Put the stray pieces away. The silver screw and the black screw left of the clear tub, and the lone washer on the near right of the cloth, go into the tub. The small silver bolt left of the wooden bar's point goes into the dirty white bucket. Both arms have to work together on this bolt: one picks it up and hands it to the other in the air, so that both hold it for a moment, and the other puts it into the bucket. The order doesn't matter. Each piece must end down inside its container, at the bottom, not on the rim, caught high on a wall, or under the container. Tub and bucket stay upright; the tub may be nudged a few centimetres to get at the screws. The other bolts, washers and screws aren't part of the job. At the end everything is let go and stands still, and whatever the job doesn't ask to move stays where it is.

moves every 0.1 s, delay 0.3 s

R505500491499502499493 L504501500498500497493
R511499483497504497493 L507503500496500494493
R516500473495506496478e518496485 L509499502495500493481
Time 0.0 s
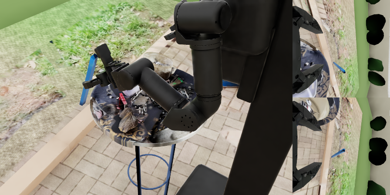C540 R527703630424559529536501593103e625662542 L439699522443555561572499569103e540664430

R517499468495507496481e521495484 L510499502494500492484e478501505
R518501469496505495486 L509498503495500492489e477500505
R517500469495505496478 L506498500494500493481
R518499468494507496483 L508499501494499492485
R518499467495507496487e514494482 L508498503494499492489
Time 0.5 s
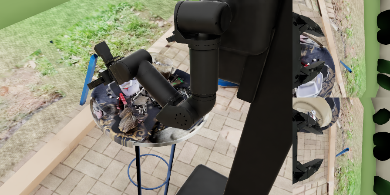C540 R533703620430565531545504589083e630661536 L445702521451568554571496570086e535664433

R517498467495507496479e515493484 L508497504494500491482e475498517
R521500467495506494482 L509498504494500491485e457492497
R518499468495506495487 L503500496493499492489
R516499470495506496480 L505503494492498490482e455487491
R514499473495506497484 L506502493492499490485e460487496
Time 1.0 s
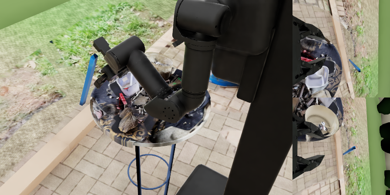C540 R542702604440573533556508583057e635658526 L452704522463581546571493570064e525664440

R512499478496505498488e510493491 L505502494492499491488e468489502
R512500485497504497495 L502502496493499493495e477492505
R511501492499502497500 L500501499496499496500
R507499493499502499493 L503501500497500496487
R506500492499502499493 L506502500496500494487e484492496
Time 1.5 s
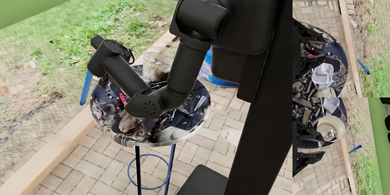C540 R548702591447578532564512576034e637656517 L456705520474590535569491572043e510659439

R507500494499502498495 L507503501496500494490e480489491
R506500493 L503503496495500496500
R505500495499502499500 L503503498496500497500
R504501496 L504502500497500496494
R503501500 L506502500496500495494e479486491
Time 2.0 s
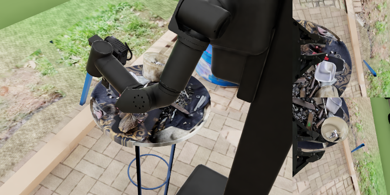C540 R551701587450580532566512574027e639655516 L459706520483594529567490573030e502656439

Re508498507 L503501499497500497500e479485486
Re508498508 L497501496
R505502503 L498500498
R502501501
hold
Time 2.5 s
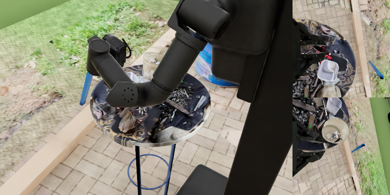C540 R551701585450581532567513573027e641654516 L461707519489596524566490574024e496652437

hold
hold
hold
hold
hold
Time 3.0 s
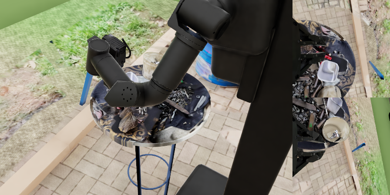C540 R552701585451581532567512573027e642653517 L461707519488597524567490574024e495651436

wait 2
R504502489499497498500 L498501505499496499500
R508504478497494495500 L496502510498492498500
R511505467495492493500 L497503516498490496500e490494511
R510504466495491493500 L496503518497489496500e487492512
R509504466496491493500e514495518 L492502514496489497500
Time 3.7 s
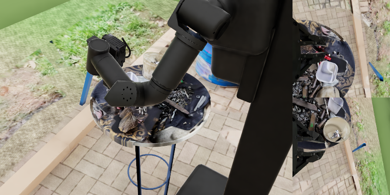C540 R553702583452583530566511574027e643653518 L460707520488597522564491577024e495651438

R513506466496491492500 L493502516497489497500
R517509469496491491500 L496503518497489496500e491493517
R517509468495491491500 L496503519497488496500e488491517
R510506479497494494500e513493525 L494500510498493499500
R508506479497494495500e507496519 L495500510498493498500
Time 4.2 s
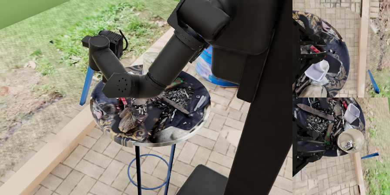C540 R557704565459590516555511583027e647651524 L458709528491599514546491588024e492649445

R511506469496491493500 L496503513497490497500
R513507462495490492500 L496503518497489496500e489488519
R505505478497494496500e506495522 L497500512498494498500e488488510
R506505477496493496500e509491531 L494500511497493498500
R513505469496491493500 L493503513497489497500
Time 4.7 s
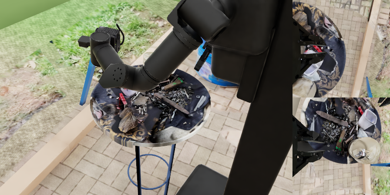C540 R563707552469595505546511588027e652650534 L456711534494599508529494596024e489646452

R513506465495491492500 L495504517497489496500
R509505470496492494500e498495530 L496515517497489497500e495487526
R507505476497493495500e499493533 L495525517497489497500e496485529
R505503485498494497500 L496518509497494498500
R501501493 L499516505
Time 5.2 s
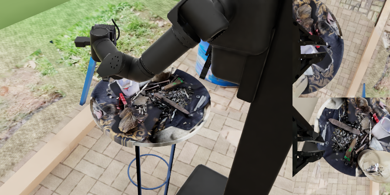C540 R567709538479598494536513592027e653648544 L453713541498600503512497599024e486642462

Re502493517 L499519503
Re503490522 L501522499
L501517499
R501499498 L501511500e497495503
R499499498e501493513 L501509500e496494502
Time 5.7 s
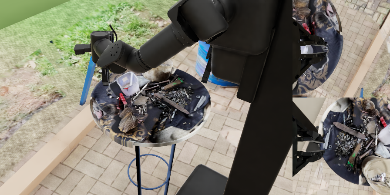C540 R568710534483598491532514594027e653645554 L452724544500600500504500600024e486638470

Re502491517 L497508498
L498508498
L501507500
L501507501
Re501493512 L501507500
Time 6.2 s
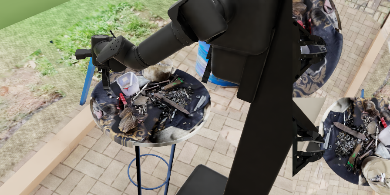C540 R569710533483598491531514594027e653643560 L452730544500600500504500600024e486637472

Re501493513 L500505500
L501502501
hold
hold
hold
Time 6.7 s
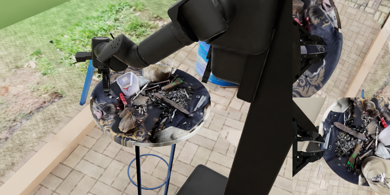C540 R569710533483598491531514594027e653642563 L452733544500600500504500600024e486637474

hold
hold
hold
hold
L500500499500500500477
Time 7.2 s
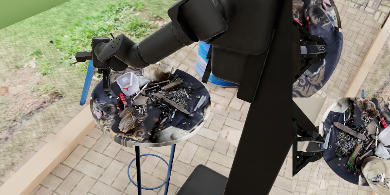C540 R569710533483598491531514594027e653642563 L452733544500600500504500600024e486637474

L500500499500500500477
L500500500500500500485
L500501499500500500490
L500501499500500500490
L500501500500500500490
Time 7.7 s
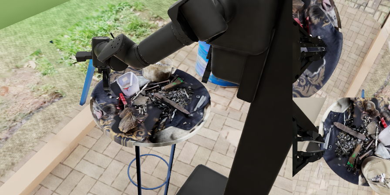C540 R569710533483598491531514594027e653641563 L452732545500600500504500600012e486637474

L500490500
L500480500
L499465501
L499456501
L499456502
L499461502
L500478501e491492491
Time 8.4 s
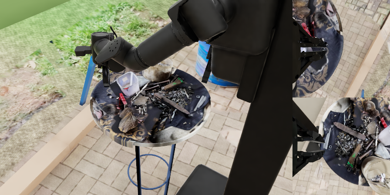C540 R568710533483598491531514594027e653641563 L452723544500600499504501600012e484637470

L499492501e493493495
L497499498
L498499500
L500499501
hold
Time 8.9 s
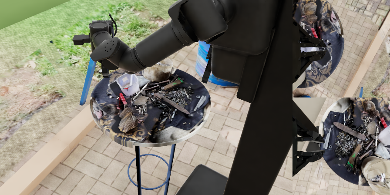C540 R568710533483598491531514594027e653641563 L453711544501600500504500600012e481635465

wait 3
L509495500
L519491500
L531494500500497500490
L537499499500493500490
L535501497499495500490
L534504498499495500490
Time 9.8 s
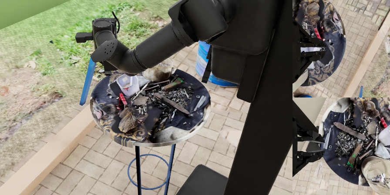C540 R568710533483598491531514594027e653641563 L457708545500600500502500600012e481636463

L534506498500493500490
L534507499500494500490
L523520498499497500490e502502501
L511527499
L503526498
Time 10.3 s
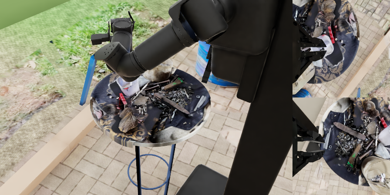C540 R568710533483598491531514594027e653641563 L474709544500600501489499599012e481637458

L502518499500499500490
L503516499e497495504
L501515500e495492505
L496511499
L497508499
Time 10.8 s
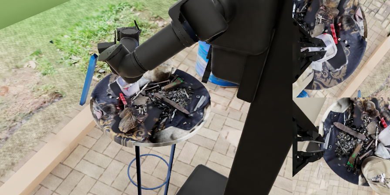C540 R568710533483598491531514594027e653641563 L479719544500600501487499599012e482639459

L501508500
L501509500e497495505
L501509500e496494505
L497506500
L498503501500500500514
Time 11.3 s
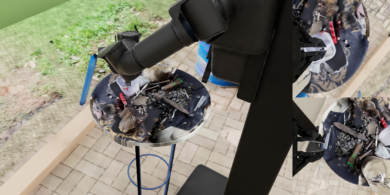C540 R568710533483598491531514594027e653641563 L479724543500600501487500599012e481637460

L501503500500500500511
L501502500500500500508
Le498496503
Le498496503
hold
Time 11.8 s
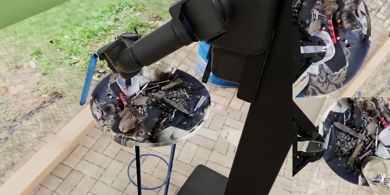C540 R568710533483598491531514594027e653641563 L478726543500600500487500599020e480636462

hold
hold
L500489500
L500478500
R498504500501502499500 L498468501
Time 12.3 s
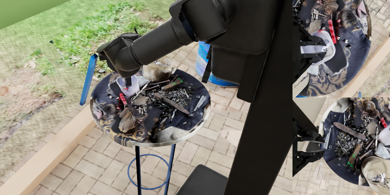C540 R568710533483598491531514594027e653642563 L478727543500600500487500599021e480635462

R496508499502503497500 L497463501
R495509497501504496500e487508504 L496464501e486480497
R493510497501504495500e483509507 L486475491500496501500e485479490
R493513500503504494500 L475483480500493501500
R491512497502504495500 L473489476500491501500
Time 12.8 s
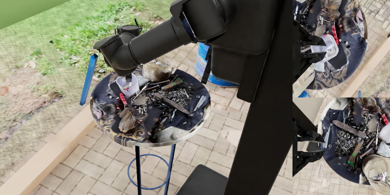C540 R568712533485599493534512593027e651644562 L479715543501600500487500599021e477631459

R491514495501504495500e481511501 L474499477500491501500
R492517497502505495500e480509505 L476509476500492500500e494492482
R494515499502504495500 L480512478500493499500e495492485
R495515498501502496500 L485521486499496501500
R495517498501502497500 L493529495
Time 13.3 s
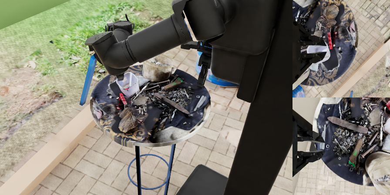C540 R564718533494600497543505590027e643649563 L469709535500600501475499597021e472626452

R497514498e490501508 L502528496
R498511497e492497513 L503525497
R500510502 L501522500
R500509501 L501521499
R501507500 L501518499
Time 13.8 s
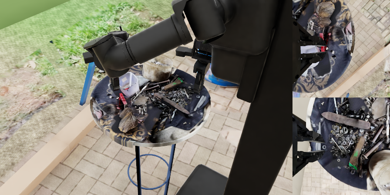C540 R562726532499600499547501588027e637651565 L464720530499600500470499595021e472626450

R500505500 L501514499
R500505499e495497508 L501511499
R500506499e495497510 L501509499
R501506501 L501509499
R501506500 L501509499
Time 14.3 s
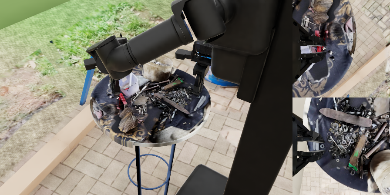C540 R562729532500600499547501588027e636651567 L464728530499600500470500595021e474629452

R500506500 L501509499
R500505499 L501508499
R500502499e497499505 L501505499
R500501498e497499505 L500502500
hold
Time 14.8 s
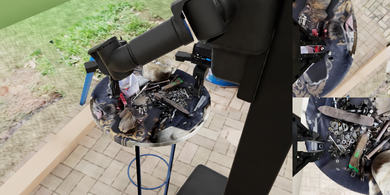C540 R562732533500600500546500589027e635650569 L464731530499600500470500595021e475631453

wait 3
R500501500
R500502500
R500503500
R500503500
R500503499
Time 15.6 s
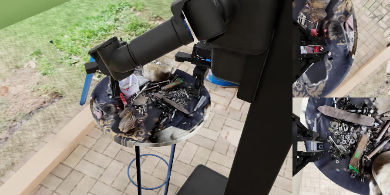C540 R562733532500600499546501589027e634650570 L464732530500600500470500595021e475631454

R499502499e496498506
R500500500
R500500500
hold
hold
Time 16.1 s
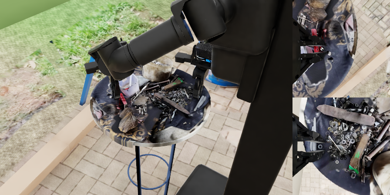C540 R562733532500600500546501589027e633650571 L464732530499600500470500596021e475631454

R500500500500500500474 L500500500500500500479
R500500500500500500473 L500500500500500500479
R500501499500500500481 L500500500500500500487
R500501499500500500486 L500500500500500500492
R500501499500500500486 L500500500500500500492
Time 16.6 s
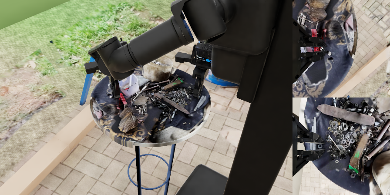C540 R562733532500600500546500589018e633649572 L464732530499600500470500596012e475631454

R500501499500500500486 L500500500500500500492
R500493499 L500491500
R500485499 L500482500
R500469499 L499466500
R499459502 L498454501
R498459501 L497452502
R497463501 L497456502
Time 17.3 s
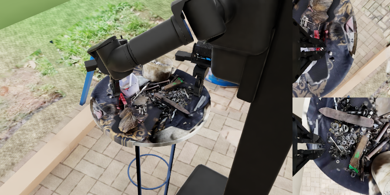C540 R563729532500600500546500589016e633648573 L464728530500600499471501596009e474629452

R499478504 L498475501
R498491505 L498491501
hold
hold
hold
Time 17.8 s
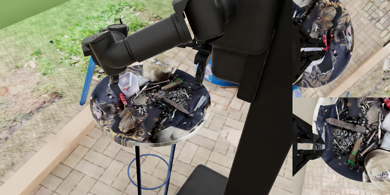C540 R562714532500600499547501588016e629642584 L464710530499600500471500596009e470623449

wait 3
L507495507500502500492
L513491513500504500492
L517491519501511500492
L517495520501516500492
L516498519500518501492e497489518
L514499518500518501492e496488519
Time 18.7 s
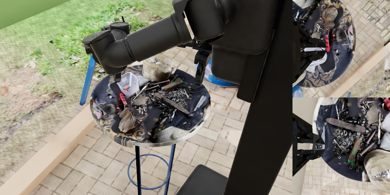C540 R562713532500600500546500589016e629641584 L467709533500600500475500597009e470623451

L513502518500518501492
L512506518500517501492
L509519512500512501492
L503525507500506501492
L502527501
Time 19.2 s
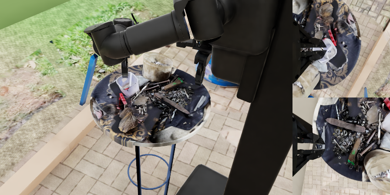C540 R562713532500600500546500589016e629641584 L476709541500600500506500600009e470620458

L503519501500502500492
L502515501
L500514500
L500513500
L501511500
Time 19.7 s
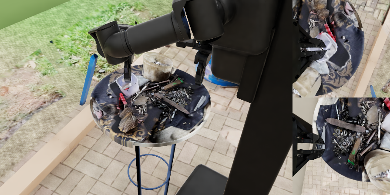C540 R562713532500600500546500589016e629641584 L478719543499600500515500599009e472623463

L500509501
L500509500
L500508500
L501508500
L500506501500500500514
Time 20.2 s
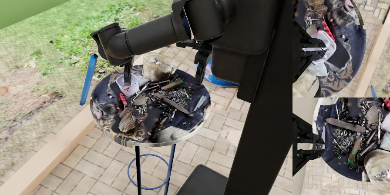C540 R562713532500600500546500589016e629641584 L478724543499600500515500599009e474625464

L500504500500500500511
L500502500500500500509
hold
hold
hold
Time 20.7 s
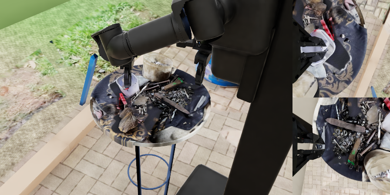C540 R562713532500600500546500589016e629641584 L478726543499600500515500599017e475626465

L500489501
L500476501
L500465501501501500500
Re494494509 L499461500501502500500
Re492492510 L500461498501503500500
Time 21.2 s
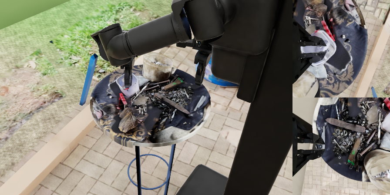C540 R562713532500600500546500589016e629641585 L479724543500600499515501599019e474625464

L505471491501510501500
L512482482501517501500
L515493476500519500500
Re493493509 L514497476500519500500
Re491492510 L514498477500519501500
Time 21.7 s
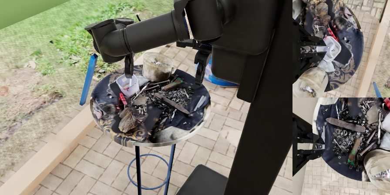C540 R562713532500600500546500589016e627640587 L482709540500600501526500596019e469618459

R500500502 L514498477500520501500e494486489
L515498478500520500500e495486490
L512497478500519501500
L513497479500519500500
Re492492509 L515498478500520500500
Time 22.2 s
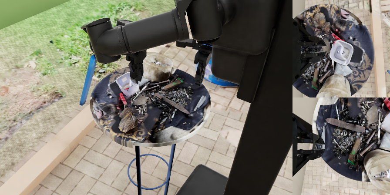C540 R562713532500600500546500589016e625638589 L490708528500600500559500581019e467614451

Re491492510 L514499480500519501500
R500500502 L516499480500519500500
L517500481500520500500
L517500481500520500500
L518501482500519500500
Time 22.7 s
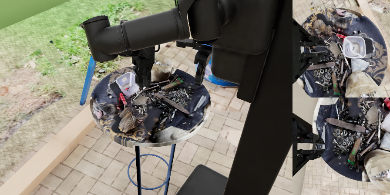C540 R562713532500600500546500589016e623636591 L498708517500600500583500556019e465610447

Re492493508 L518502483500519500500
Re491492508 L519502484500520500500
L519502485500520500500
R490498502500498501490 L520503486500520500500e502507503
R480496503500496502490 L521504487500520500500e502509504
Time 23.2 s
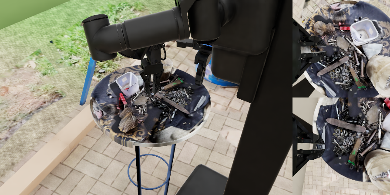C540 R562714532500600500546501589016e622636592 L506709507500600500597500523019e465609446

R467493505501495504490 L521505489500518499500
R462491506502493505490 L519504491500516499500
R464491506502493505490e467491509 L515503492500513500500
R464492506502494505490e465488510 L515504493500513499500
R463493507502493504490 L516505493500514499500
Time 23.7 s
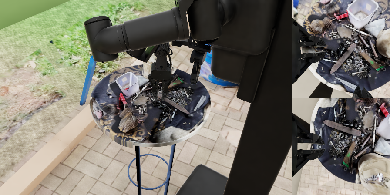C540 R555712533497600500540501592016e616635594 L515711501500600500599500490019e466612449

R463493507502493504490 L516504493500513500500
R462493507502494504490 L517504494500513500500
R460494506501495504490 L516505494500514500500
R461494506501495504490e468484504 L516505494500514499500
R461495506502496504490e467483503 L516505494500514499500
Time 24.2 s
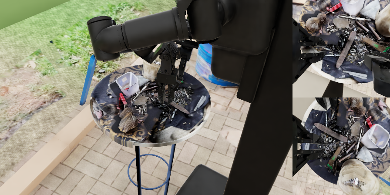C540 R538708536490600502529501596016e601632596 L522713497500600500595500467019e467614453

R461497507503496504490 L516505495500514500500
R463498506502496504490 L516505495500513500500
R464499506502497503490 L517505495500514499500
R461499506502498503490 L517506495500514499500
R461499505501498503490 L516505495500513500500
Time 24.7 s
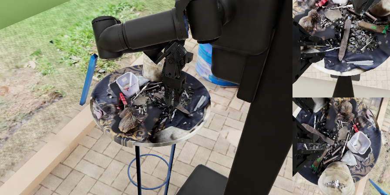C540 R519706539484599502521502598016e588628596 L528715494500600501584501446019e469617460

R461500506502499503490e472487494 L516505494499514500500
R460501506502500503490e472488492 L517506495499515500500
R462501506502499503490 L517506496500514499500
R463502506502500503490 L517507495500514499500
R462502506502500503490 L517507493500514500500
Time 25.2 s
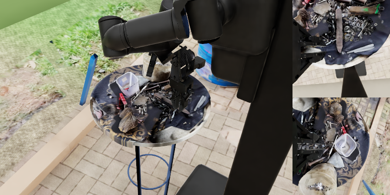C540 R502706540479598502517502598016e576626593 L535718492500600500569500427019e473620467

R467502505 L517506494500513500500e510501522
R476501506 L515511495500511499500e510502519
R483501505 L509515498500509500500
R486500504502500502490 L507515496499507500500
R488500504 L507512497500506500500
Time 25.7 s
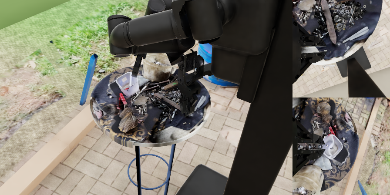C540 R485708542476597502517502599016e565623587 L543722489501600500550500414019e478623475

R493500504 L504510498500503500500
R496499504 L502509498
R498499504 L500509499
R498499504 L500508500
R498499504 L500508500
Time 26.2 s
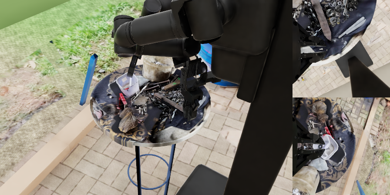C540 R481708542475597502517502598016e562623585 L546728488501600500542500409019e481626479

R498499504 L500508500
R498499503 L500505499
hold
hold
hold
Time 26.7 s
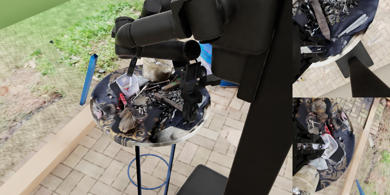C540 R481708543475597503517501599016e562622585 L546732488501600500542500409019e482627479

hold
R497509499
R493518497
R492528498
R493533498
R495532501
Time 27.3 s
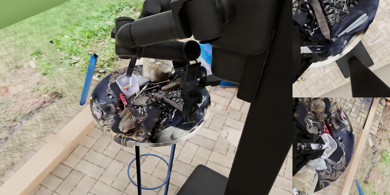C540 R479710543474596503517501599016e561622584 L546732488501600500542500409019e482627479

R496528500
R496522500 L500500500500500500481
R497518500 L500500500500500500481
R499511500500500499514 L500500500500500500488
R501505500500500499508 L500500500500500500494
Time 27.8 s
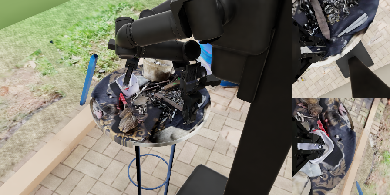C540 R475723543474597503517501599016e557625578 L546733488501600500542500409016e482627479

R501501499500500500506e502505498 L500500500500500500494
Re502505498 L500500500500500500494
R501501498
R501501501
R504491501 L499490500500498499494
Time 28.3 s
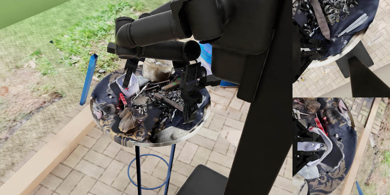C540 R474727543474597503517501599023e556627576 L546733488501600500542500409007e482627479

R506481501 L499480500500496498494
R507466499 L497468502502491496494e483488479
R508455499 L495461503503486494494e477483470
R507455499 L494461503502485494494
R506459500 L493464504502486495494
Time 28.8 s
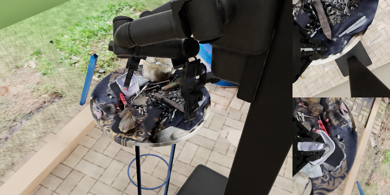C540 R477722543475597504517501599023e558626578 L547727487503600500546498411007e479625477

R503476500 L494479504502492497494
R498490501e503503500 L495493503501497499494
R499498501e501505498 L499499501
L499499502
hold
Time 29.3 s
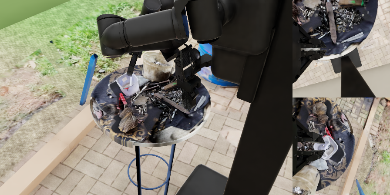C540 R481706542475597503517501599023e562622585 L545713488512599503562495422007e471618465

hold
hold
hold
hold
hold
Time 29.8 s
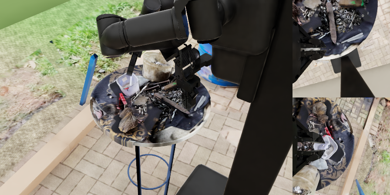C540 R481705542475597503517501599023e562623585 L545713488512599503562495422007e470617464

hold
L498500499501497499494
L495500499501493497494
L490499499501487494494
L487499500502484493494
L484499500502482492494
L485499500501481492495
L483499500501481492495
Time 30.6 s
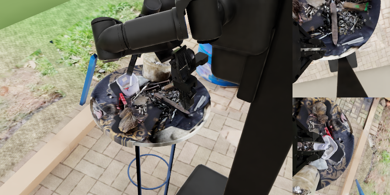C540 R480705542474597503517501599023e562624585 L543712489517598506571492430007e468616454

L484500501502482492495
R507500497498502503500 L484500501502481493495
R514500494496503506500 L485500500501481492495
R525502491494504508500 L485501500501481492495
R529501488493505510500 L484502501501481492495e515497463
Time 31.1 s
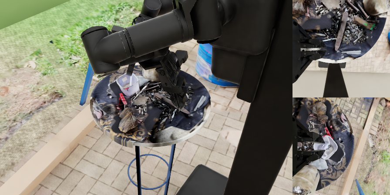C540 R481705542473596503517501598023e564624585 L536712490528594517587482455007e467611430

R533501486491505510500 L486502501501482492495
R533501485491505510500 L486502501501482492495
R532502486492505510500 L487501501501481492495
R532503484491505510500 L485501502501481492495
R532504483491505509500 L486502502501482492495
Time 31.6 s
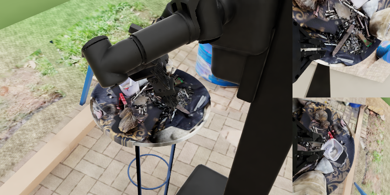C540 R491704538457590497524514596023e584632592 L529711492535589530594469484007e473608413

R533505482492505509500 L486502503501482492495
R532505481492505509500e548512492 L488502503501482491495
R533507480491505509500e547511489 L487503503501482491495
R530507479490505509500 L487503503501482492495
R530508478491505509500 L488503503501482492495
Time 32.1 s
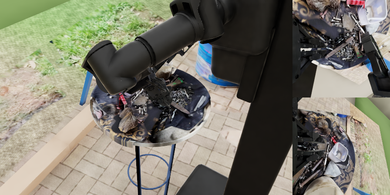C540 R503704531438578492528531591023e607637592 L522711495536582544588455513007e478606403

R528509476492505509500 L490503503501482491495
R527511473491505508500 L490503504501483491495
R524513471491505508500 L490503504501483492495
R520513467491505509500 L489503505500482492495
R518514464491505509500 L491503504500483491495
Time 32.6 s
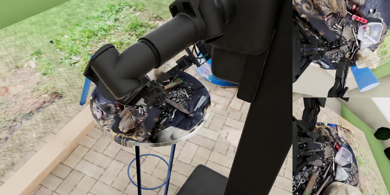C540 R514704522422562490528549583023e625642584 L516710500532575558572441537006e481606399

R516514464492504508500e516520459 L492503505501485492495
R511510475495502505500e512513470 L496503502501491495495
R504510482496503504500 L500503500500495497495
R497508484496504505500 L500502501500496498495
R499508480496503505500 L500502501500497498495
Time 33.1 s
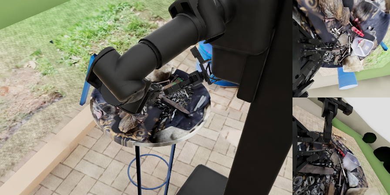C540 R522709507412546489524563574023e633651570 L510710504523570567550432554006e482607398

R499506484497502504500 L501502500499498498495
R499505491498501502500
R496503495
R493503497
R492502497
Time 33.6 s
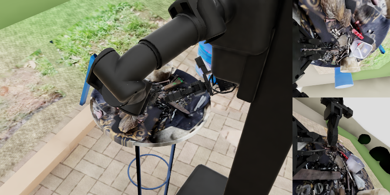C540 R521712500408538491522569569023e633656559 L509711504522570568544430557006e482607398

R491502497499500501500
R491502498
R492502498
R494500499
R496499499
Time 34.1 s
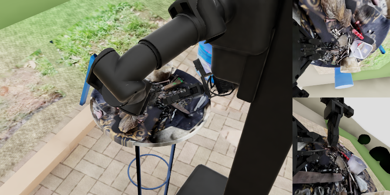C540 R519714499408538491522570568023e631657556 L509711504522570568544431557006e482608398

R498499500
R498499499
R498499500
hold
hold
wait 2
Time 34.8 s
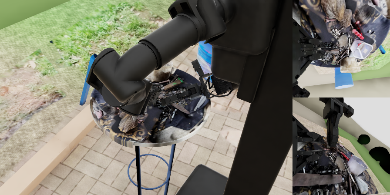C540 R517714499408537491522570568023e630658556 L509711504522570568544431557006e482608398

R496500502
R493499504
R493498504
R494498503
R494499503
R495498503
R494497503
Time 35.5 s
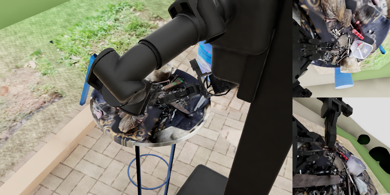C540 R515714500408537491522570568023e629658556 L509711504522570568544431557006e482608398

R494498503
R496499502
R498499501
R499499501500501501478
R499499501500501501478
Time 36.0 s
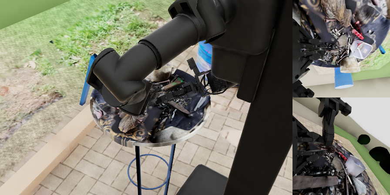C540 R513714501408538491522570568023e628658557 L509711504522570568544431557006e482608398

R500500502500501500485
hold
hold
hold
hold
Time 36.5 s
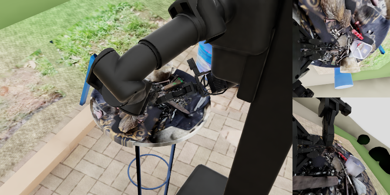C540 R513714501408537491522570568006e628658557 L509711504521570568544431557006e482608398

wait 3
L500500500500499500514
L500500500500499500514
L501501499500500500512
R501502500 L500500500500500500505
R501502500
R501502500
R501502500
R501502500
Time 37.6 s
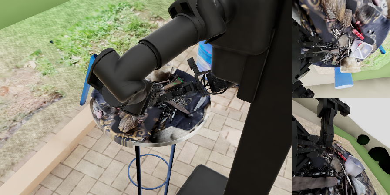C540 R512713501407536492521570568006e628658557 L509711504522570568544431557019e482608398

R512500500501499499495
R523497500502498498495
R521494512505494493495 L497495494
R513492523508490489495 L494490488
R501485536510488490495 L493483486501500500512
R498484536510488490495 L492481486501500501512
R496484537511488490495 L491481485501500501519
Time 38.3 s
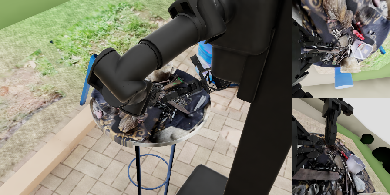C540 R519713504411544488522565572006e631653565 L509710502522570568544431557019e483606396

R495483537511488490495 L492480484501500501513
R494483539511488490495e492469532 L491480484500499501520
R494484539511488491495e491471527 L492480485500499501514
R493484540511489491495 L492482487501500501518
R493486540512489490495 L493485488501500501512
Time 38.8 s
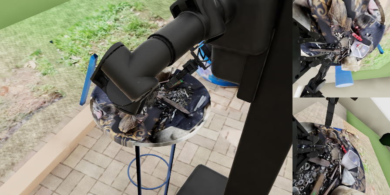C540 R521708520428565478517548586006e628638588 L507702494522570568544430557040e490598388

R490485541512488491495 L495491494501499501508
R489486542512488491495 L497496499
R490491530508494495495 L499498501
R489492527507494496495
R496496529508490491495
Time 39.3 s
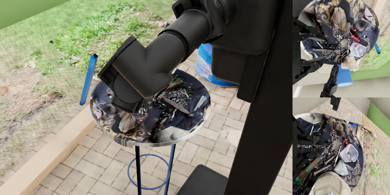C540 R522703537449583477505530595006e621626599 L504696488521570569543430557060e496592382

R490493527507493495495
R487493527507493495495
R492498530508491491495
R489496527507493494495
R489498526506493494495
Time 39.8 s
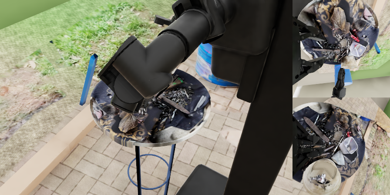C540 R519700551462591481495518598006e610620603 L504696489521569569543430557060e496591382

R491502530507491491495
R488500529507493493495e470494497
R488500528507493493495
R489503531508491492495
R488502528507493493495
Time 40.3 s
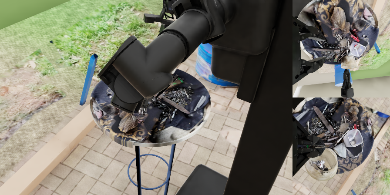C540 R516700566478597488483508598006e596615604 L504696489521569569544430557060e496591382

R491515516504495495495e477488496
R493529511503496497495e482494495
R498530509503497497495
R500531503502499498495
R499532499
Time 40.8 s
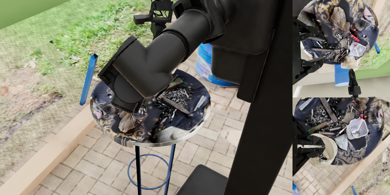C540 R511705578490599495472502596006e583612602 L504696489521569569544430557060e496591382

R503532496
R503522497
R502518497
R501516498e494503496
R502516497e495502496
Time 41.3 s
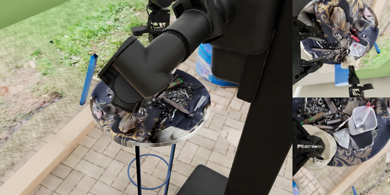C540 R510718580491600497471500596006e579615600 L504696489521569569544430557060e496591382

R502512499
R500509500
R501509499
R502510498
R502511498
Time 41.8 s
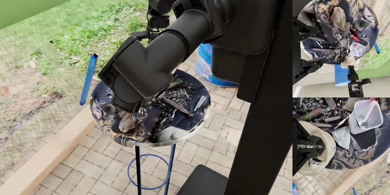C540 R509725579491600497471500596006e577617598 L504695489521569569544430557060e496591382

R502508498
R502505498500499499514
R502504498500499499511
R501503498500500499509
R501502499
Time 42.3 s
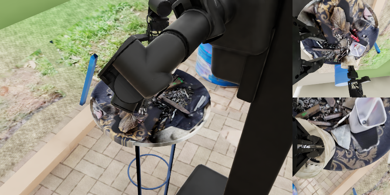C540 R509728579491600497471500596007e576618597 L504695489521569569544430557060e496591382

R501501499
R501501499
R501501499
R501501499
hold
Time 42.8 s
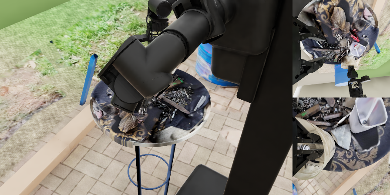C540 R509729579492600497471500596016e576618597 L504695489521569569544430557060e496591382

R502491500
R502480500
R500462503
R500451505
R499445506500500502515
R499444506500500502515
R499452506501500502531
R498461505501500502524
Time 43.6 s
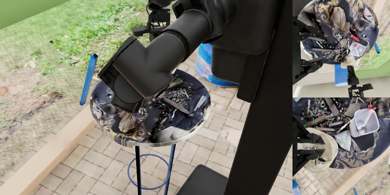C540 R512714578494600496471502596018e578612600 L504695489521569569544430557060e496591382

R499479503501500501516
R498491504501500501506e500488503
R500498502e500491502
R500498503
R500499502
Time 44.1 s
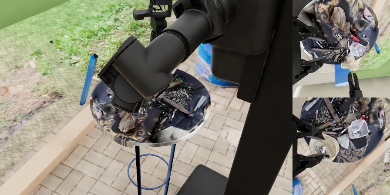C540 R512697579492600497470501596049e581605604 L504695489521569569544430557060e496591382

hold
hold
hold
hold
hold
hold
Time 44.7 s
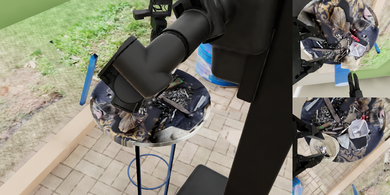C540 R512697580492600497470500595050e581603604 L504695489521569569544430557060e496591382

hold
hold
hold
hold
hold
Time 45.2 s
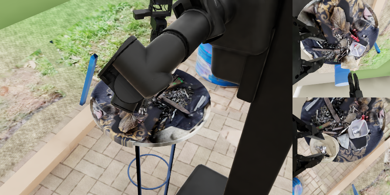C540 R512696580492600497470500596050e581603604 L504695489521569569544430557060e496591382

hold
hold
hold
hold
hold
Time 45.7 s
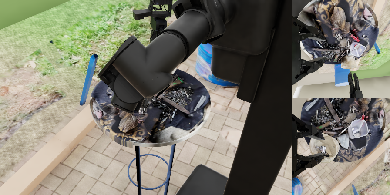C540 R512696580492600497470500596050e581603604 L504695489521569569544430557060e496591382

done
